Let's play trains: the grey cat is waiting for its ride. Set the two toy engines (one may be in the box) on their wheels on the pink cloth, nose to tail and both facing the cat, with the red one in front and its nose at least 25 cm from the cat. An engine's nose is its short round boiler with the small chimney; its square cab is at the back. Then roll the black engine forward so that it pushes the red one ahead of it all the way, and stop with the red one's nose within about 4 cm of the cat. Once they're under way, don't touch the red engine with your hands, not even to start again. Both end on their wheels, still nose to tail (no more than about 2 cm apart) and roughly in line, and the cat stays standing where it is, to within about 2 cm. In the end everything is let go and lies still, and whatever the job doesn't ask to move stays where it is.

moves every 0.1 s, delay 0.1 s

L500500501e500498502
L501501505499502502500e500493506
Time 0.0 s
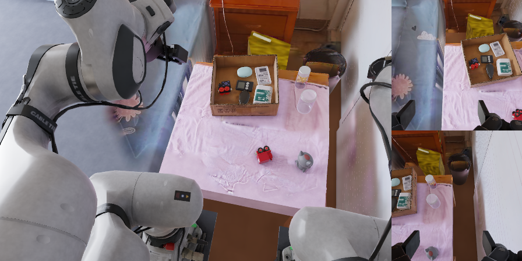C561 R596635347510587549597503475089e548588203 L465635378512587548597501474089e448588227

L502503510498504504500e501484514
L504506517497506505500e501475524
L506508522497508506500e502470531
L507511526496510508500e503468538
L510515530495512509500e504466545
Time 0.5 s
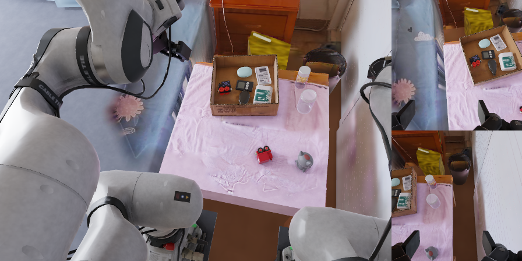C561 R596635347510587549597503475089e548588203 L466638384510590543593508463089e449579237

L513520533494514509500e506466553
L515525536494515509500e507469559
L517530537494516509500e509473563
L521536537494517509500e511478567
L523543537493518509500e514484571
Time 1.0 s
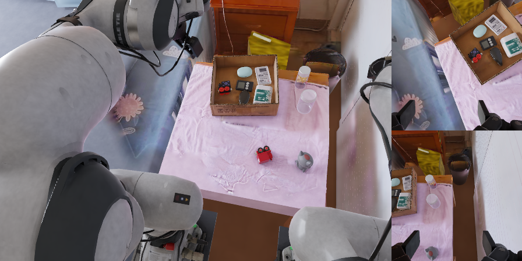C561 R596635347510587549597503475089e548588203 L474652401504595530576517438089e452564265

L525549535493519508500e515491573
L527553532493520507500e516498573
L528557527493519506500e517505570
L528559522493518505500e518511566
L527560519493518504500e518516562
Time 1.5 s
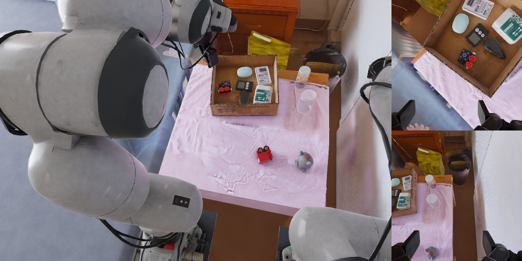C561 R596635347510587549597503475089e548588203 L488680417499599517546515413089e460562302

L525560514493517503500e517520557
L524557509494515502500e516522550
L522552505495514501500e514523542
L518545502496512501500e511521534
L513536500496509501500e509518526
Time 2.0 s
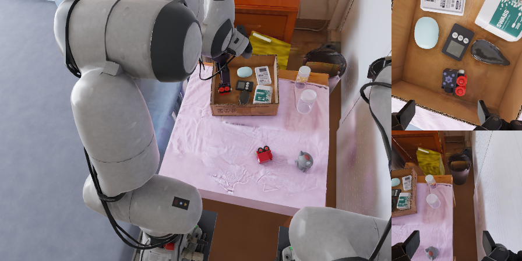C561 R596635347510587549597503475089e548588203 L500710421498600505518505402089e468572328

L510526500497506500500e507514519
L506515501499504500500e504508510
L503505501e501503503
hold
hold
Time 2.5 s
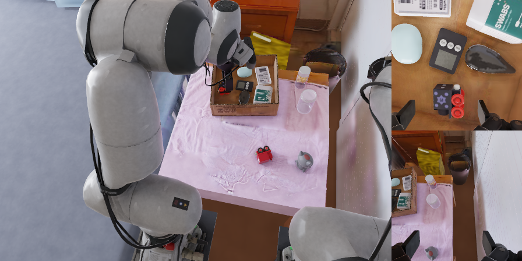C561 R596635347510587549597503475089e548588203 L504720421498600502510502400089e471577336

hold
hold
L498507499498500499483
L497514498496500498483
L498518499497500498486
L501516501
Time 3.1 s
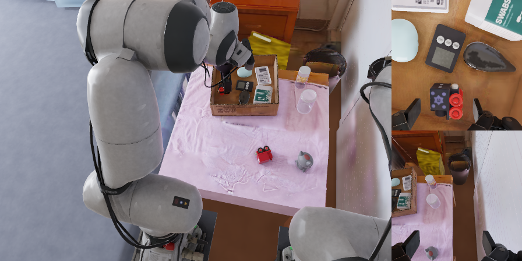C561 R596635347510587549597503475089e548588203 L503724420499600499510499401075e470579338

L503510500
L501508500
L500505501500500500460
L500503502500500500460
L500501502500500500460
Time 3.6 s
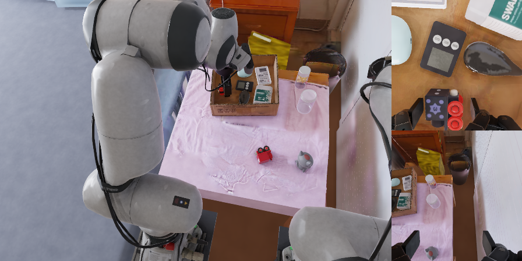C561 R596635347510587549597503475089e548588203 L503728420500600499510499401066e471581341

L500501501500500500467
L500502500500500500476
L500502500500500500478
L500493500500500500478
L500484500500500500478
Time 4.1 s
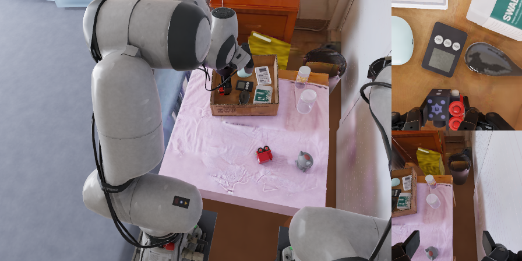C561 R596635347510587549597503475089e548588203 L503727420500600499510499401050e470580340

L500468500
L500459498
L499463498
L499472497
L500489498
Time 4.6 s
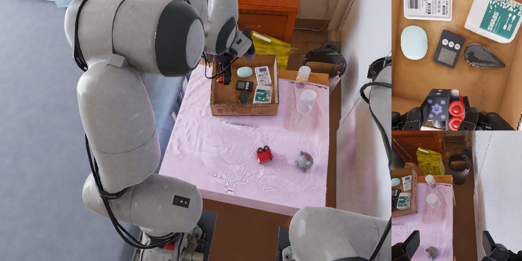C561 R596635347510587549597503475089e548588203 L503711421499600499510499401050e468574332

L501498499
L501503499
L501502500
hold
hold
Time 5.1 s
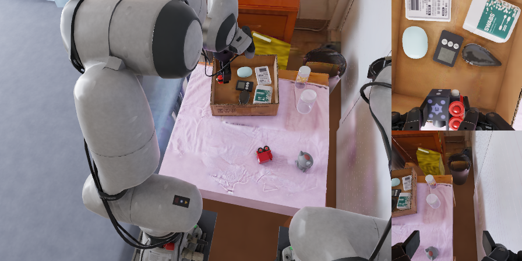C561 R596635347510587549597503475089e548588203 L503709420499600499510499401050e468573330

L494497494500498499490
L486493488500497499490
L477492480500495500490
L474495476500495500490
L478500479500495500490
L477501480501495500490
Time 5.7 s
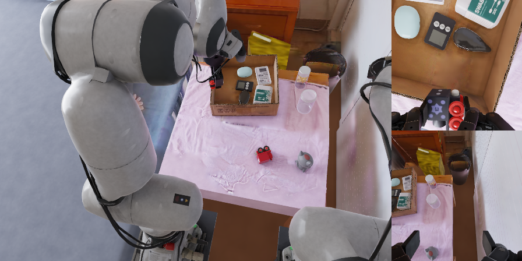C561 R596635347510587549597503475089e548588203 L495707413500600498517498401050e465569324

L475499479501494500490
L481499482501495500490
L481501483500495500490
L481503482500494500490
L476508480500492500490
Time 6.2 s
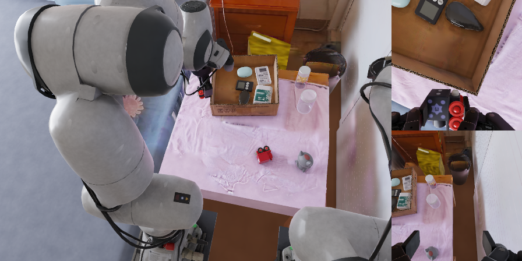C561 R596635347510587549597503475089e548588203 L483708403500600498527499404050e462565316

L479510481501492500490
L487515487500493500490
L491517492500493500490
L494519496500492500490
L497519498501492500490
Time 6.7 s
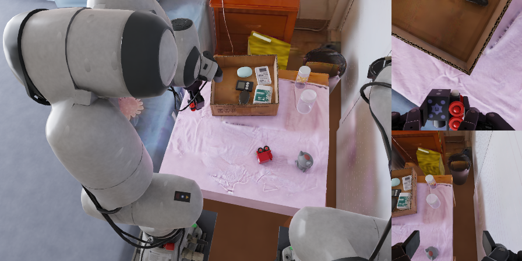C561 R596635347510587549597503475089e548588203 L475715395500600498541498409050e460565315

L499518500501493500490
L500516501500493500490
L500514501500492500490
L501513502500492500490
L500511501500493500490
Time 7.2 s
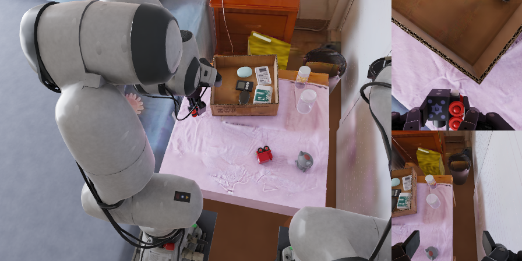C561 R596635347510587549597503475089e548588203 L474723395500600499552499415050e461567321

L500511501500494500490
L500506501500496500490
L501505501
L500505501
L500506501
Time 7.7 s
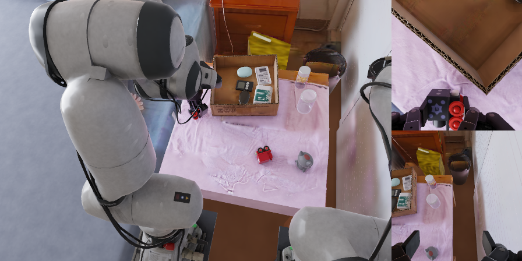C561 R596635347510587549597503475089e548588203 L474727394501600499559498420050e462569325

L500507501
L500506501
L500506501
L500505501
L500502502
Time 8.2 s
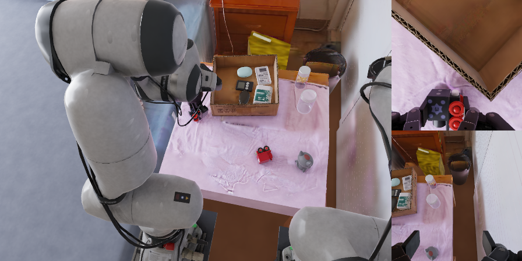C561 R596635347510587549597503475089e548588203 L474730394501600498559498420050e462571328

hold
hold
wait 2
L500501500500499500515
L500500500500499500515
L500500500500500500515
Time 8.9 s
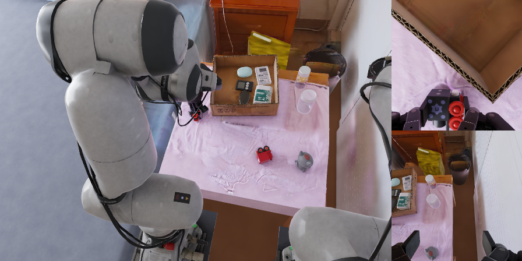C561 R596635347510587549597503475089e548588203 L474730395501600499560498420053e462571328

L500499500500500500508
L500494500
L500489500
L500485500
L500484499
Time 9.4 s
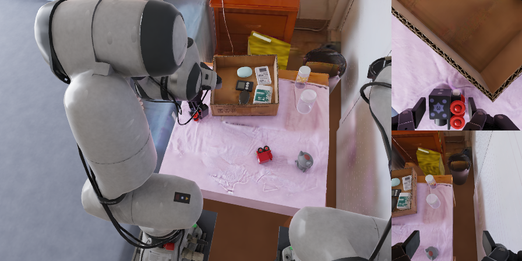C561 R596635347510587549597503475089e548588203 L474729395501600499560499420065e462571327

L499489498497506498500
L498492498495511496500
L498493501493513494507
L498493503492515493507
L500495503492516491505
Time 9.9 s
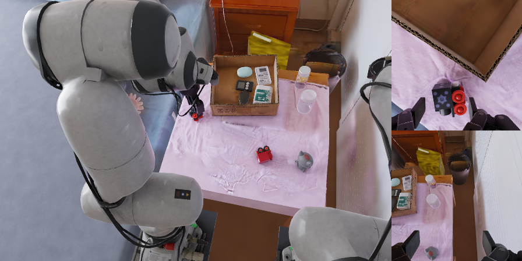C561 R596635347510587549597503475089e548588203 L473724395505599491546489412069e460569325

L499496504493516491500
L498497503493516490500
L498496503493515490500
L498496504494515489500
L498496503494515489500
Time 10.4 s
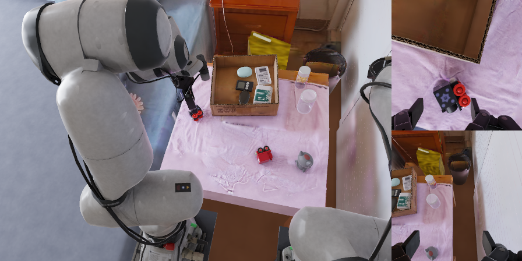C561 R596635347510587549597503475089e548588203 L472722397517595475515473405071e455572331

L499497503494515489500
L498497504495515489500
L498497504495514488500
L499496503495514487500
L499496504496514486500
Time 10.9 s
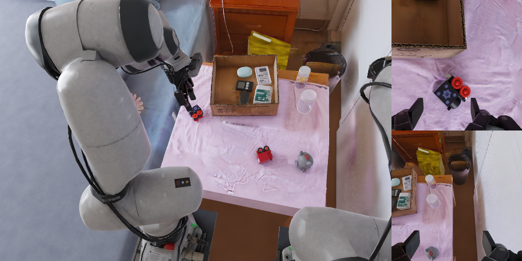C561 R596635347510587549597503475089e548588203 L471722398527588460482464408071e450578339

L498497503496513487500
L498497502496513486500
L498496503497513486500
L498496504497512485500
L498496503497512485500
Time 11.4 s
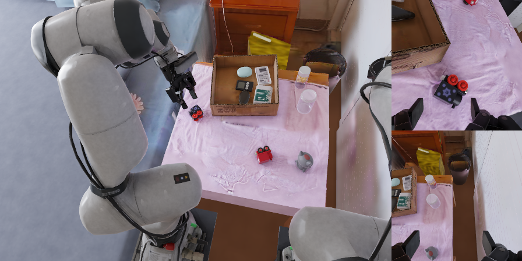C561 R596635347510587549597503475089e548588203 L470721399537577448452468419071e444587347

L498497503497512485500
L498497503498511485500
L498496502498511484500
L497495502498511484500
L497496503499510484500
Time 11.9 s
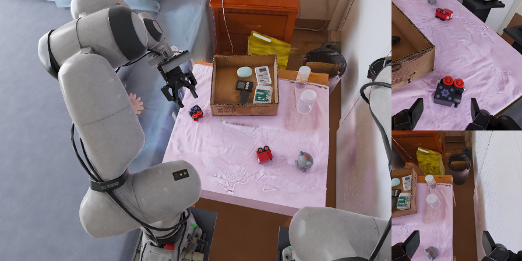C561 R596635347510587549597503475089e548588203 L469721400545563436428482432071e437598354

L499496504499509483500
L498496502499507486500
L497496503499505490500
L498496502500503496500e489509500
L500495501e492502498
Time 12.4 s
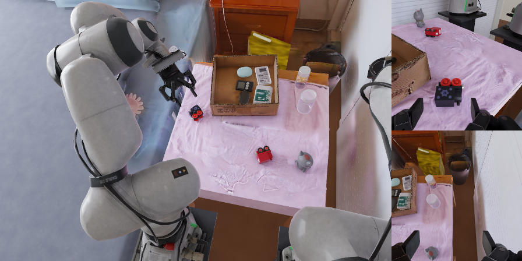C561 R596635347510587549597503475089e548588203 L468720401550551430418500442071e432609359

L500496500
L499498499
L500498499
L500498500
L499498500
L500498500
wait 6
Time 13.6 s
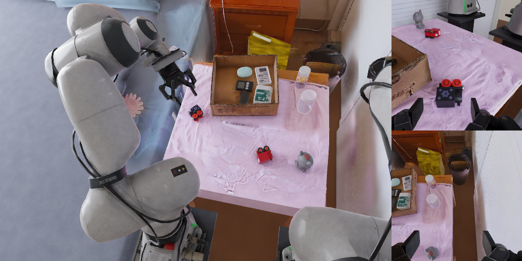C561 R596635347510587549597503475089e548588203 L468719402549551429418500443071e430609358

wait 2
L504505494
L508511488
L510517487
L508517489e490504498
L505513494e487506498
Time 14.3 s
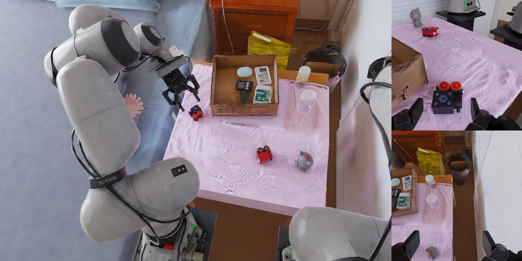C561 R596635347510587549597503475089e548588203 L471723397549550429418500443071e431609358

L504511496
L501506498500499500460
L502502500500500500460
L501500501500500500460
L500501501500499500468e495502499
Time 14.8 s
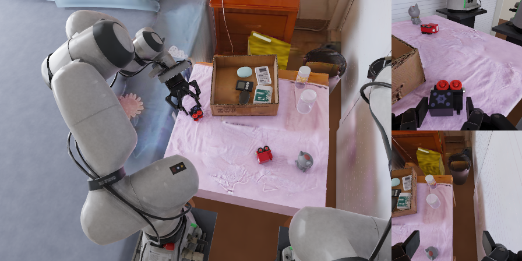C561 R596635347510587549597503475089e548588203 L472727395550550429418500443059e427610357

L500501501500499500477e495502499
L500501501500500500479
L500495500500500500479
L502489501500500500479
L500483501
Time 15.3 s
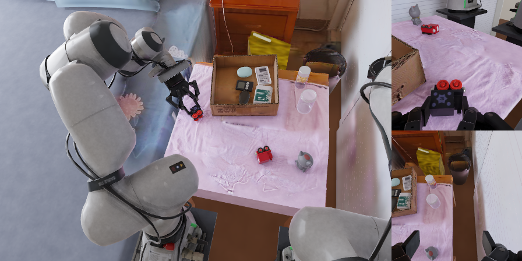C561 R596635347510587549597503475089e548588203 L472726395550551429418500443047e426610357

L500482500e492492493
L501490499e492497495
hold
L500503500
L501502501
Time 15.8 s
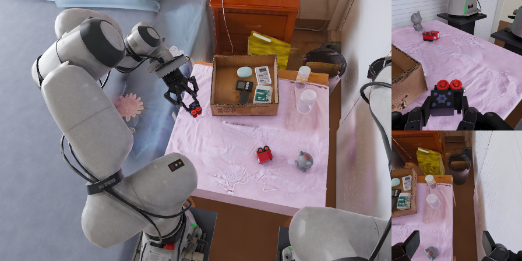C561 R596635347510587549597503475089e548588203 L472720395550550430418500442047e424607354

L500501501
L500501501
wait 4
L499501497499499503490
L499499493497497507490
L499498489496495512490
L499497489495493516490
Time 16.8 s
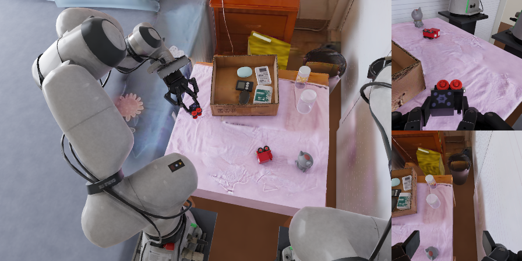C561 R596635347510587549597503475089e548588203 L472721394548552429421492440047e425605354

L499498489495492517490
L499499489495492516490
L499499489496492516490
L499498489496492516490
L500497489496492516490
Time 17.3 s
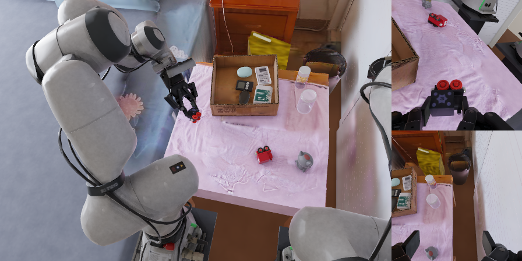C561 R596635347510587549597503475089e548588203 L471720389542559431437464431047e431596351

L500498489496491516490
L499499490496491516490
L499499489496491516490
L499498489497491516490
L499499489497491516490
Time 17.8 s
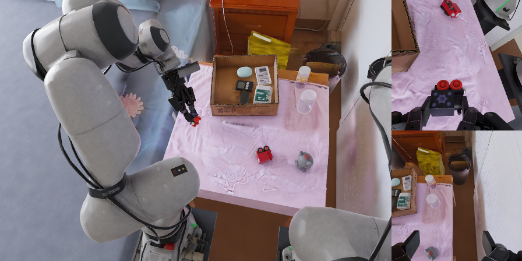C561 R596635347510587549597503475089e548588203 L471720384534565432463442427047e437589347

L498498489497491516490
L498499490498490515490
L498499489498490516490
L498498488498490516490
L499498489498490516490
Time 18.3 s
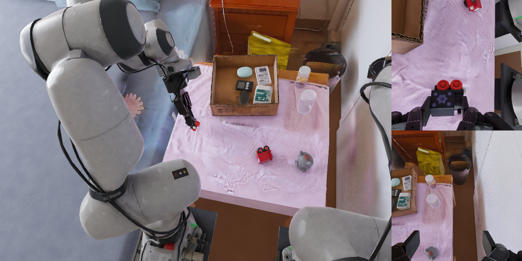C561 R596635347510587549597503475089e548588203 L470719379528569434492433426047e442583343

L498499489499490516490
L497499488499490515490
L498499489499490515490
L498499489499490516490
L498499489499490516490
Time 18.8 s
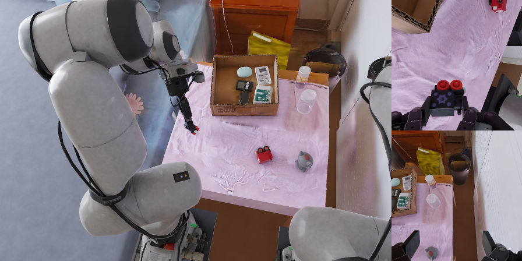C561 R596635347510587549597503475089e548588203 L469718374519574436530433432047e447577337

L498498489500489515490
L497499489500489515490
L497499489500489515490
L498499489500489516490
L497499490501489515490
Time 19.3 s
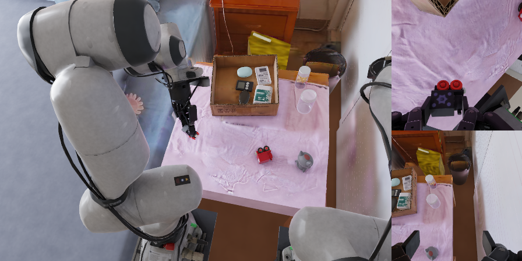C561 R596635347510587549597503475089e548588203 L468718369510578438561445442047e452574333

L497499489501489515490
L497500488502489515490
L498500489502489515490
L498500489502489515490
L497500490502488515490
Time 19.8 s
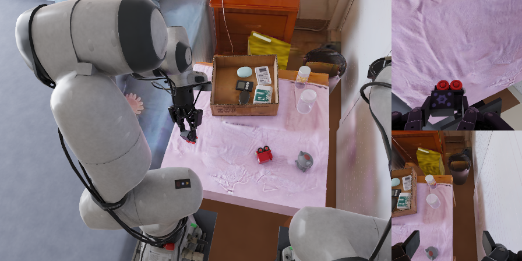C561 R596635347510587549597503475089e548588203 L468717364501580441584467457047e455570327

L497501491503488515490
L497501491503489514490
L498502491503490513490
L498503493503490512490
L498505495502494507490
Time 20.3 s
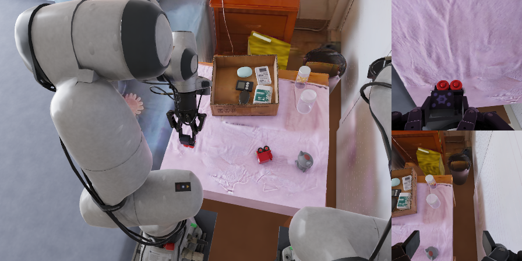C561 R596635347510587549597503475089e548588203 L467718360494582443596490474047e457568324

L498506497501498503490
L498507499
L499508499
L500507500
L499504500
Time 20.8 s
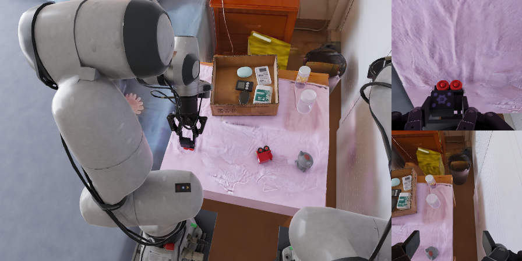C561 R596635347510587549597503475089e548588203 L467721359491583444598496480047e458569325

L499502500
hold
hold
hold
L499500499500500500516
L499500500500500500516
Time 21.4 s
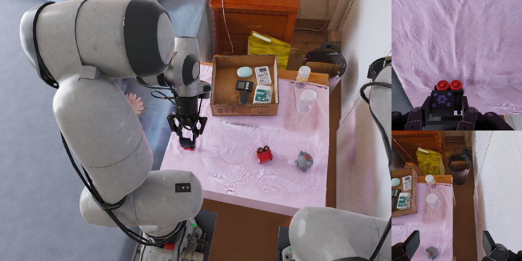C561 R596635347510587549597503475089e548588203 L466722359491583444598497480047e458569326

L500500500500500500516
L500500500500500500509
L501492504
L501484508
L508480507500503498508
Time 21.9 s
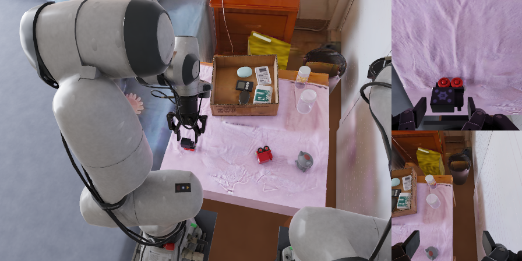C561 R596635347510587549597503475089e548588203 L466720360491583445598497480063e458569325

L514482502501506496508
L521490496503511494507
L521494493504515492500
L522497491505516491500
L521498491504516491500
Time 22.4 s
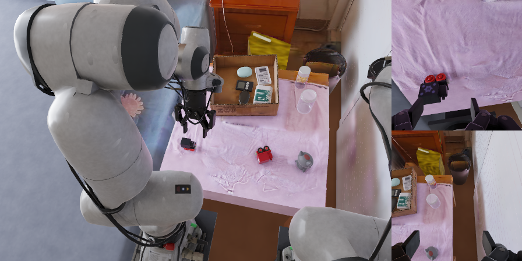C561 R596635347510587549597503475089e548588203 L474714361489585449593490464071e460566318

L520498491504516492500
L521498491505516493500
L521499491505517493500
L521499490504517493500
L520499491504517494500
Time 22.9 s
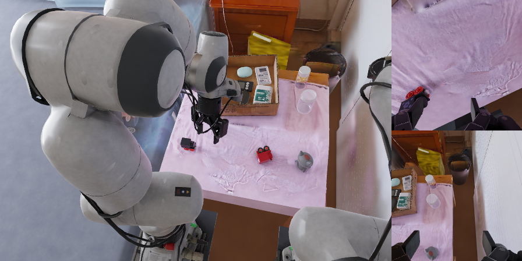C561 R596635347510587549597503475089e548588203 L486714357487591461572481433071e464563308

L520499491504517494500
L520499490504517495500
L520499491504517495500
L520499492504518495500
L520499491504518495500
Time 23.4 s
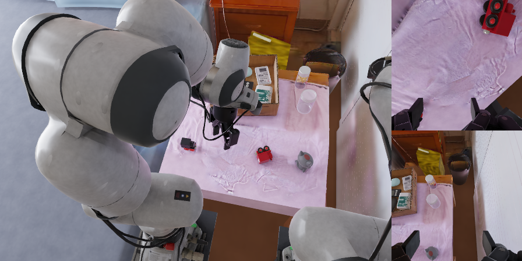C561 R596635347510587549597503475089e548588203 L498713353485595472544481412071e467562301

L520499491504518496500
L520500491504518497500
L520499491504518498500
L518499492504518498500
L518499492503518499500
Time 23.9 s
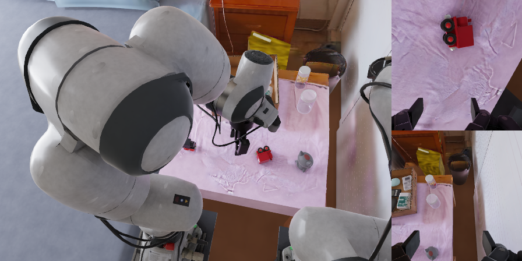C561 R596635347510587549597503475089e548588203 L509713349484597484510486401071e468561296

L518500492503518499500
L520500493503518499500
L520500493503518499500
L519500493503518500500
L520500493503519501500
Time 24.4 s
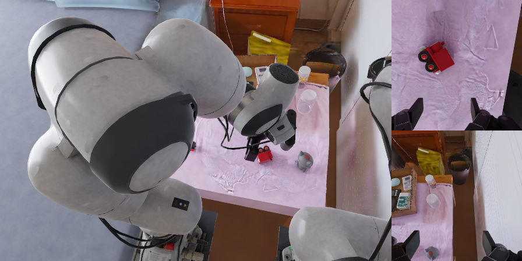C561 R596635347510587549597503475089e548588203 L520713345483598496475492404071e470561293

L520501493503519502500
L519502494503518502500
L517502495503518502500
L515503495503518502500
L513503496503518503500
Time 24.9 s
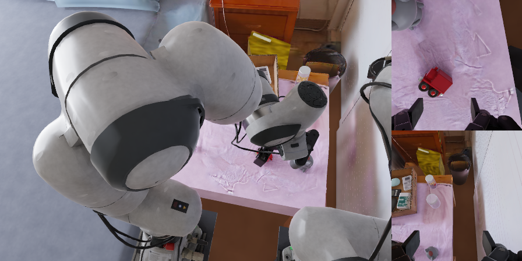C561 R596635347510587549597503475089e548588203 L530713342480598508443495418071e473562295

L512505497503518503500
L509506499503518504500
L507508500502518504500
L502509501502518505500
L499509503502516505500
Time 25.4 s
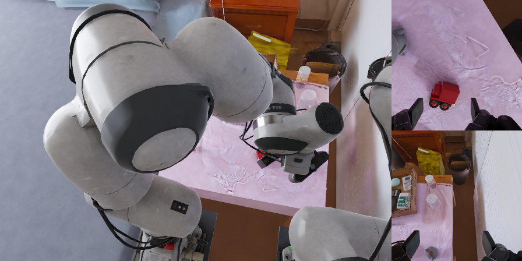C561 R596635347510587549597503475089e548588203 L536716340479596520418494443071e475563300

L498505503502510503500
L499504503502510503500
L498505503502514505500
L498506501502510504500
L499505502501507503500
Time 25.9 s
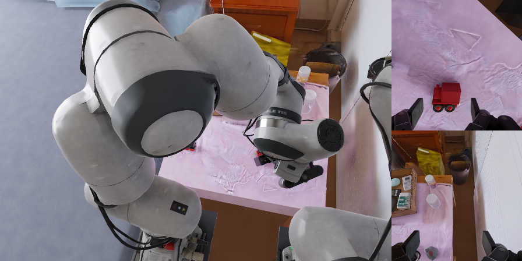C561 R596635347510587549597503475089e548588203 L535719341478594528408490462071e477565304

L498504505501508503500
L498504502501505502500
L499502501
hold
hold
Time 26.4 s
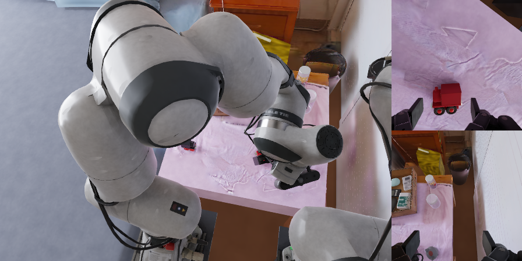C561 R596635347510587549597503475089e548588203 L535721342478592531405487471071e479566308

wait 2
L498506502
L496513504
L496518504
L499517504
L501511504
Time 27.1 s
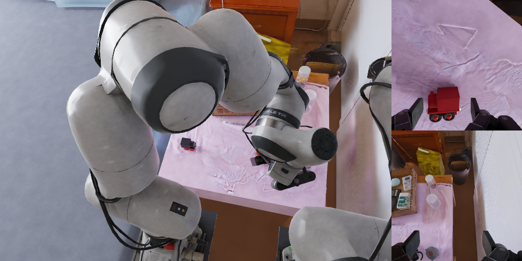C561 R596635347510587549597503475089e548588203 L533725343477592531405487471071e480568313

L500508502
L499505501500500500460
L500502501500500500460
L501501500500500500460
L501501500500500500467
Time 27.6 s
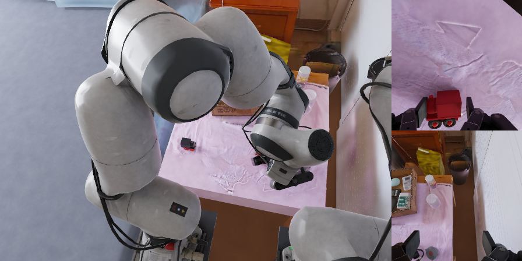C561 R596635347510587549597503475089e548588203 L533728344478592531405487471055e481570317

L500501500500500500476
L500501500500500500476
L500492500500500500476
L500482500
L500466500
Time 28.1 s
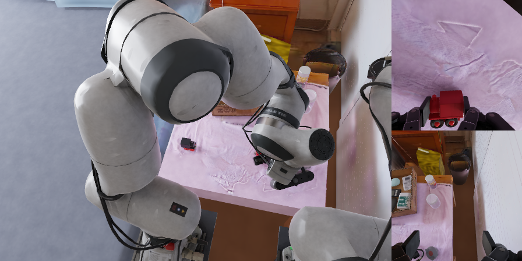C561 R596635347510587549597503475089e548588203 L533726344478592532405487471050e480569313

L499458499
L498454498
L498454497
L498462498
L498470498
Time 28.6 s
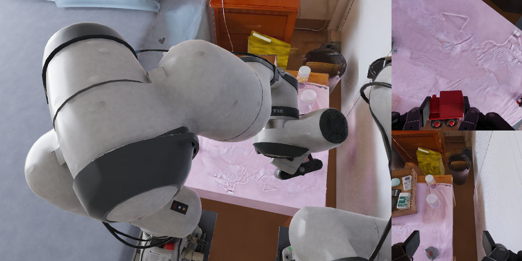C561 R596635347510587549597503475089e548588203 L533704344478592533405488471050e471561287

L498488499
L499498500
L500503499
hold
hold
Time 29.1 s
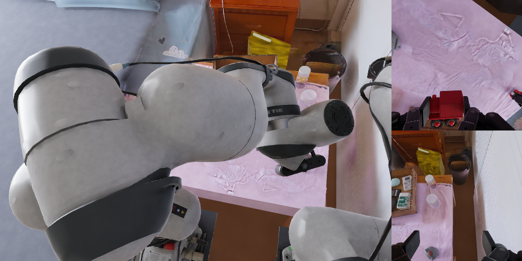C561 R596635347510587549597503475089e548588203 L533699344478592532405487471050e468561278

hold
L490504502496501501490
L479508504492502502490
L469511506486503502490
L469511505484505502490
L470511504482505502490
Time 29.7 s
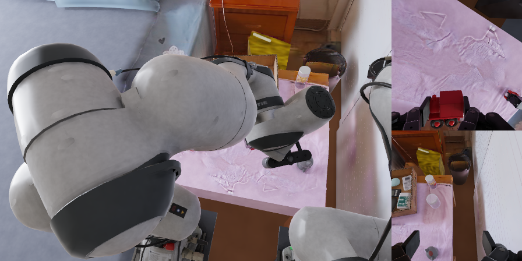C561 R596635347510587549597503475089e548588203 L524703346476595520405480477050e467561281

L470511504482505502490
L471511505481505501490
L470510506481505501490
L472509505481505501490
L474509505482505500490
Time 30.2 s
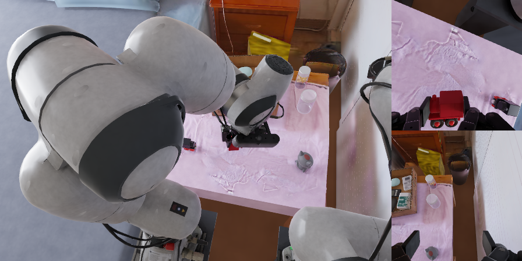C561 R596635347510587549597503475089e548588203 L507709348473596490404472494050e467561292

L477508504482505499490
L479507503482505499490
L482506503482505499490
L483506504482505499490
L485506503481504499490
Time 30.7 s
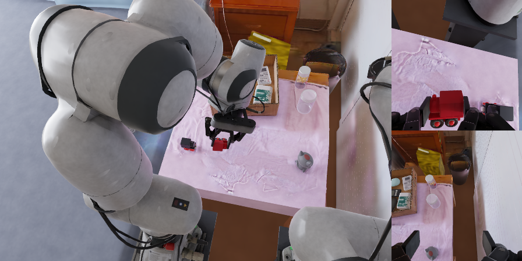C561 R596635347510587549597503475089e548588203 L495713350471588462404474512050e468564309

L486505503481504498490
L488504504482504498490
L488504503482504498490
L490504502482504497490
L492505503481503497490
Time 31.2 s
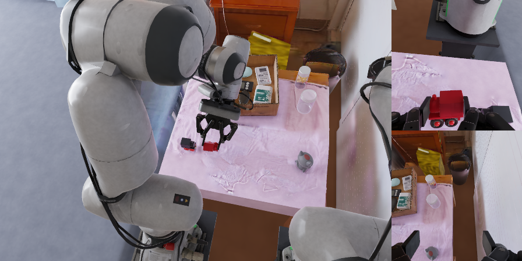C561 R596635347510587549597503475089e548588203 L487716350470572437405484526050e468572329

L493505503483503497490
L495505503486502497490
L498502502493501498490
L500501500e483510511
L502502499499501500490e485507508
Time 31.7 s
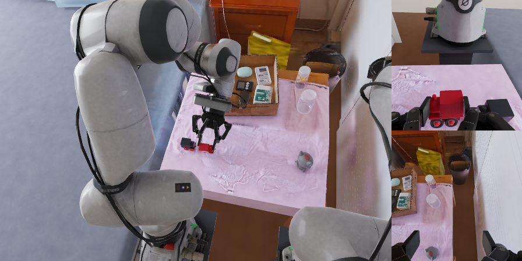C561 R596635347510587549597503475089e548588203 L484719351471557423405495532050e460584346

L500503498
L498507500
L502504500e488507507
L502503500e484508507
L500503500
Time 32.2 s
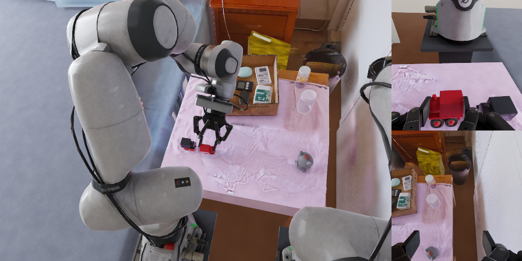C561 R596635347510587549597503475089e548588203 L484721351470557423406495533050e456587348

L498502500
L502502500e497502502
L502502499e497502501
L501502500
hold
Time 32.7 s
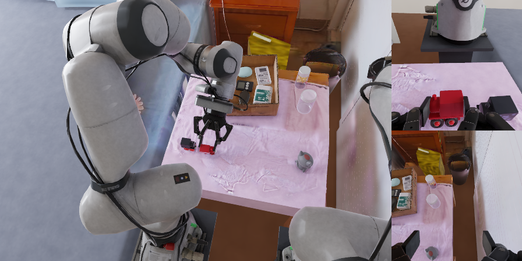C561 R596635347510587549597503475089e548588203 L484721351471556423405495532050e452589350

L501502499
L501502499
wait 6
L501500500500500500514
L501499500500500500513
L501499500500500500513e491503502
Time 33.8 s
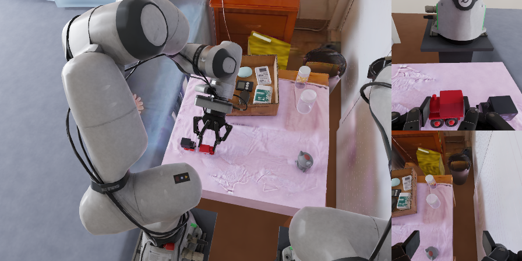C561 R596635347510587549597503475089e548588203 L484721351471556423405495532053e451589350

L500498499500500500506e491503501
L500492504
L501486508
L505475513
L506469515e489498497
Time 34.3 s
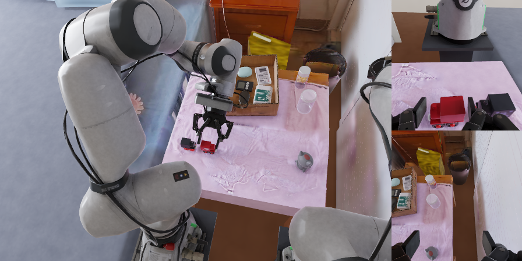C561 R596635347510587549597503475089e548588203 L485719353471557423405496532063e448590350

L503471512e484499497
L500476506
L499489500
L502493499e499499499
L500496499e498500500
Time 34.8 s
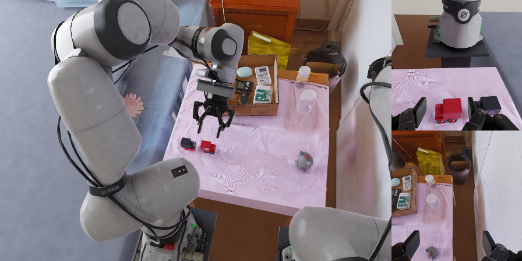C561 R596635347510587549597503475089e548588203 L486709357471557423405496532063e445588349

L498497500
L498498500
L500497499
L500497500
L499497500
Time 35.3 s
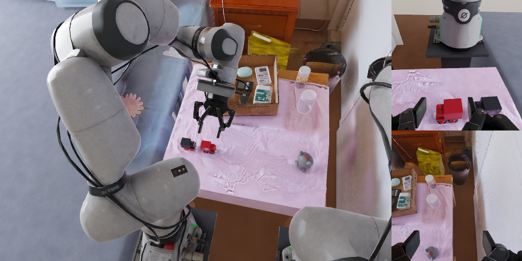C561 R596635347510587549597503475089e548588203 L486709357471557423405496532063e444589349

L499497500
L499497500
L499497500
L499498500
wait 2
L500499498500499500500e500497498
L501498493500494500500e499492492
L502498487501486499500e499483484
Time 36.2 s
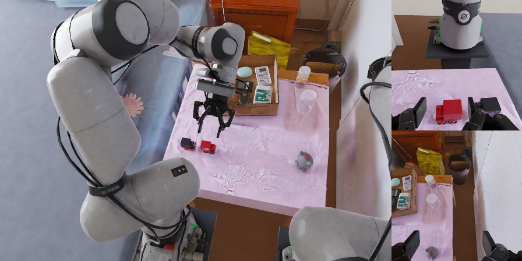C561 R596635347510587549597503475089e548588203 L487709357472556422405495531063e444588348

L502499484503479499500e498475475
L501500484504474500500e500471469
L502502486506469501500e503470464
L501504493508464502500e506469460
L494506499509461504500e510470455
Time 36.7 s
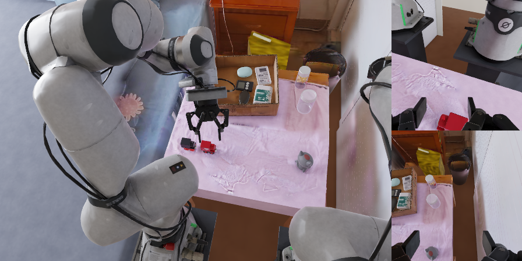C561 R596635347510587549597503475089e548588203 L488709351509562422402493484063e444576335

L487507507510459506500e514473455
L480509513512458507500e517477455
L471508515512458509500e519481455
L463507513511461509500e520485459
L462505511510466509500e519490465
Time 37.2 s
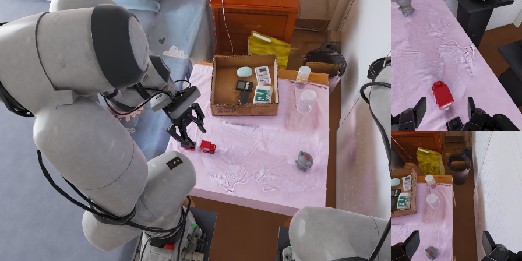C561 R596635347510587549597503475089e548588203 L477712357547578460443492418063e451564313

L465504508508471508500e517493472
L471503503506479507500e515496479
L483501501504488504500e510498487
L496500501502496501500e504499495
hold
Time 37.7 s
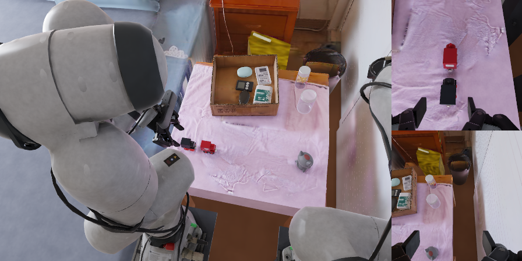C561 R596635347510587549597503475089e548588203 L462714360548587488480497402063e458561301

hold
hold
hold
L503508500500500500489
L506514499500501500489
L505514499500501500491
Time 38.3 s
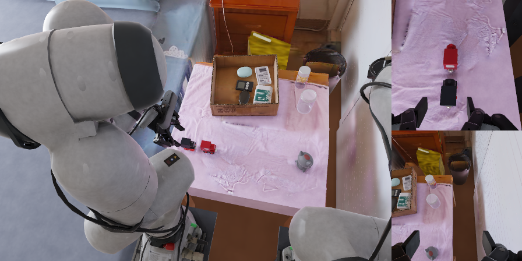C561 R596635347510587549597503475089e548588203 L463715360549586488480498402056e457561302

L503511500
L503508500
L504509500
L503509500
L501506500
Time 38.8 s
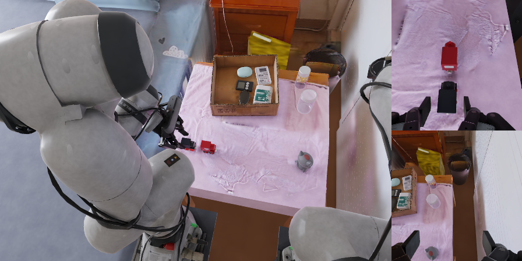C561 R596635347510587549597503475089e548588203 L465721360549586488480498402052e453563308

L502506500
L503506500
L503507500
L501504500500500501460
L500502500500500501460
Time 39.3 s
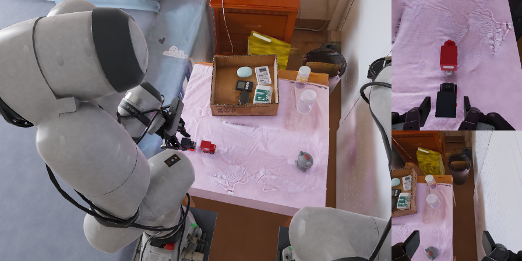C561 R596635347510587549597503475089e548588203 L466723359549586488480498402051e451563311

L500500500500500501460
L500500500500500500468
L500500500500500500477
L500500500500500500480
L500500500500500500480
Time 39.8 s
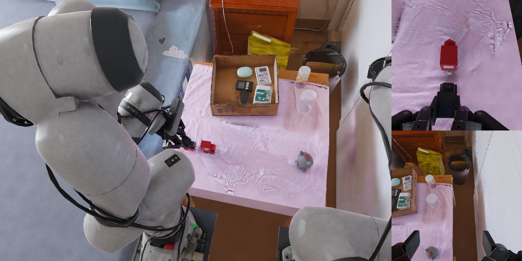C561 R596635347510587549597503475089e548588203 L466724359549587488480498402027e451564311

L500500500500500500480
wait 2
L504501499
L508501498500502500490
L511501497
L511502498
L510502497
L510501497
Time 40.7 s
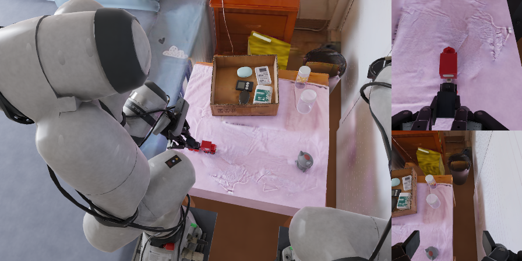C561 R596635347510587549597503475089e548588203 L471724359549586487478498403027e452563311

L510501496
L511501496
L511502496
L511502496
L511502496
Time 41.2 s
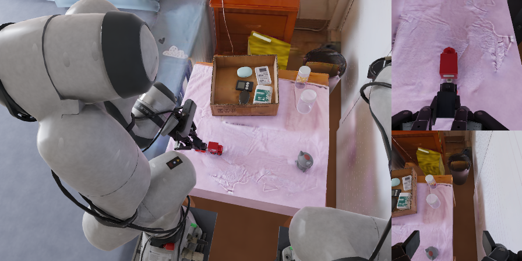C561 R596635347510587549597503475089e548588203 L477724357549586487478498403027e455563310

L511501495
L511501495
L511501495
L512501496
L512501496
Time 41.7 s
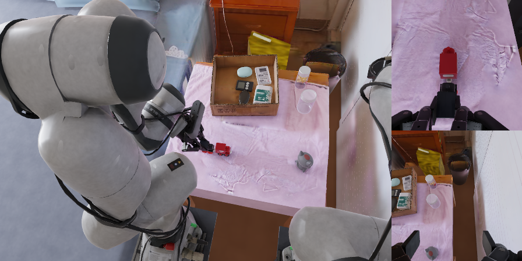C561 R596635347510587549597503475089e548588203 L484724356549586487478498403027e457563309

L512502495
L512501495
L513501495
L513501495
L513501495
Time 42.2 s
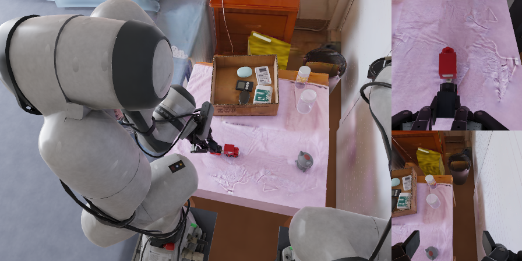C561 R596635347510587549597503475089e548588203 L491724354549586487478498403027e460563309

L513501495
L514501495
L514501495
L513501495
L513501496
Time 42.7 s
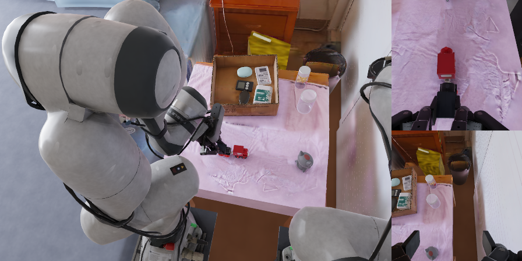C561 R596635347510587549597503475089e548588203 L499724352549586487478498403027e463563308

L514501496
L515501496
L515501496
L514501497
L514501497
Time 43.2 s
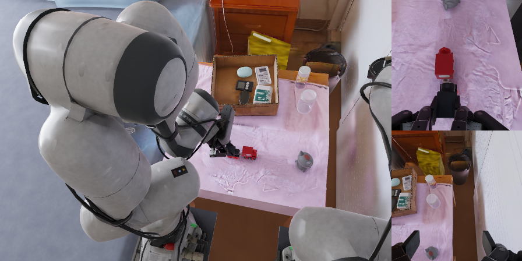C561 R596635347510587549597503475089e548588203 L506724350549586487478498403027e465563308

L514501496
L514501496
L514501496
L515501497
L515501496
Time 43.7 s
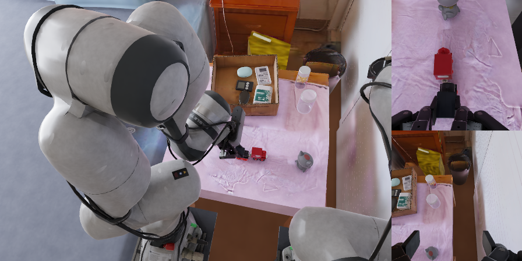C561 R596635347510587549597503475089e548588203 L514724348549586487478498403027e466563309

L515501496
L514501496
L514501497
L514501497
L514501496
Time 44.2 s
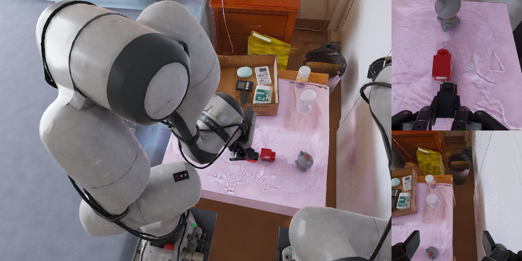C561 R596635347510587549597503475089e548588203 L521724346549586487478498403027e467564311

L514501496
L513501496
L511501497
L508501498
L506501499
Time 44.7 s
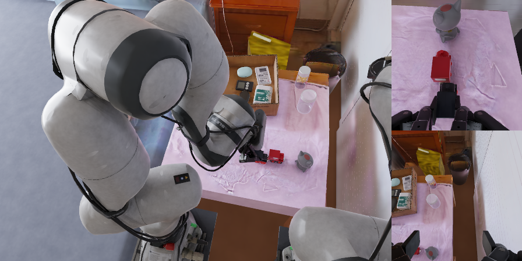C561 R596635347510587549597503475089e548588203 L529724344549586487478498403027e467565314

L505501499
L506501498
L506500498
L506500498
L503500499
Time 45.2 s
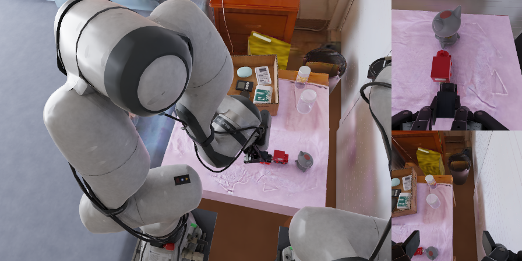C561 R596635347510587549597503475089e548588203 L532724343549586487478498403027e468566315

hold
hold
hold
hold
hold
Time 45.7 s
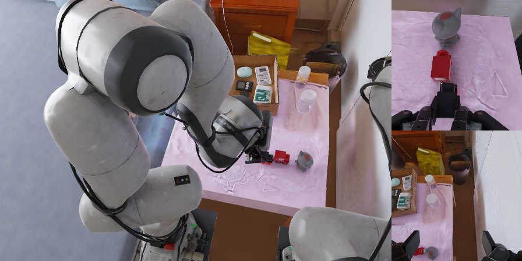C561 R596635347510587549597503475089e548588203 L533724343548586487478498403027e468566316

L497499501
L494498502
L493498504
L495497505
L499499506
L500500506
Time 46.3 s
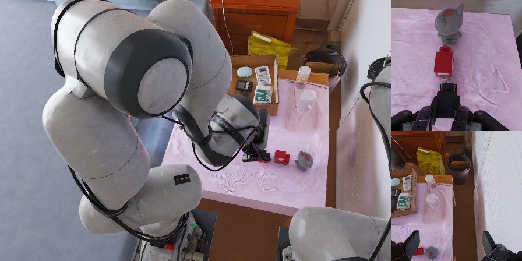C561 R596635347510587549597503475089e548588203 L531723345548587487478498402027e468565314

L501501504
L500503502500499500490
L500502501
hold
hold
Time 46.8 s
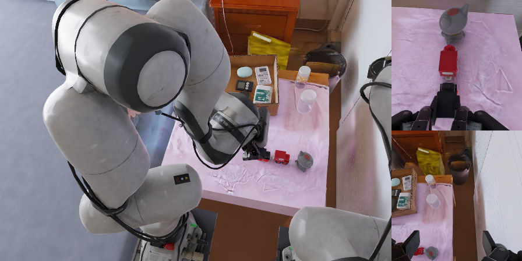C561 R596635347510587549597503475089e548588203 L531724346549586487479498402027e467566317

hold
hold
L500500501500500500517
L500500501500500500517
L499500501500500500517
L499500500500500500509
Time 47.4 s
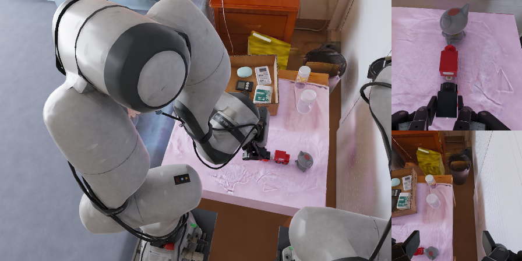C561 R596635347510587549597503475089e548588203 L531724347549586488479498402039e467566315

L497493500
L494485501
L492472503
L493466503
L503462506
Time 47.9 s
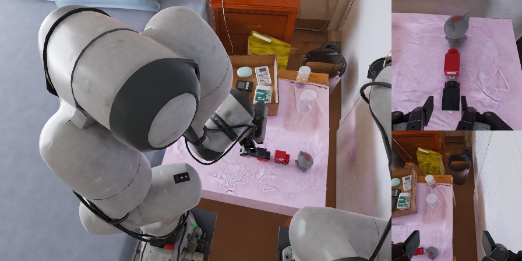C561 R596635347510587549597503475089e548588203 L529716348549586488479498402044e471563300

L510462509
L512470510
L508478508
L503491502
L500497500
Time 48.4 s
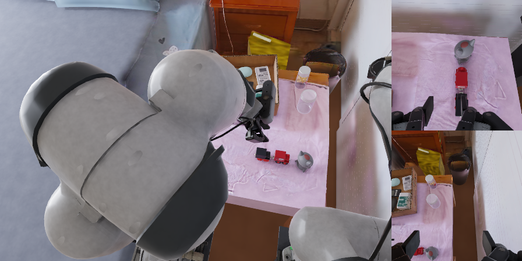C561 R596635347510587549597503475089e548588203 L534701353549586488479498402044e477563277

L498501498
L498501499
hold
hold
hold
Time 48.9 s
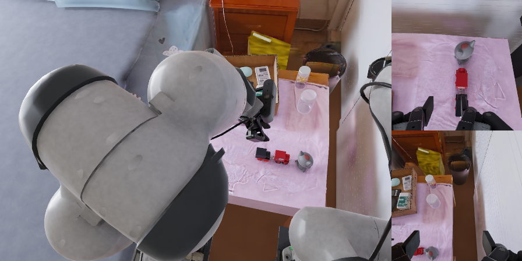C561 R596635347510587549597503475089e548588203 L534700353549586488479498402044e477564276

hold
hold
hold
hold
hold
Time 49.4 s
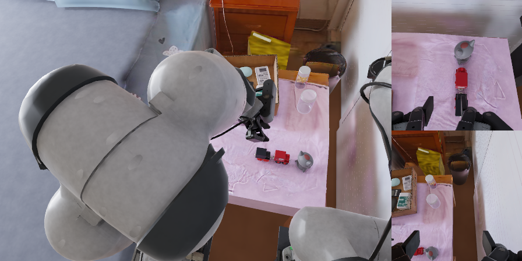C561 R596635347510587549597503475089e548588203 L534700353549586488479498402044e477564276

hold
hold
hold
hold
hold
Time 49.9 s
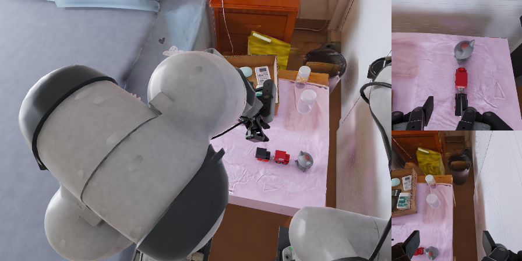C561 R596635347510587549597503475089e548588203 L534700353549587488479498402044e477564276

done
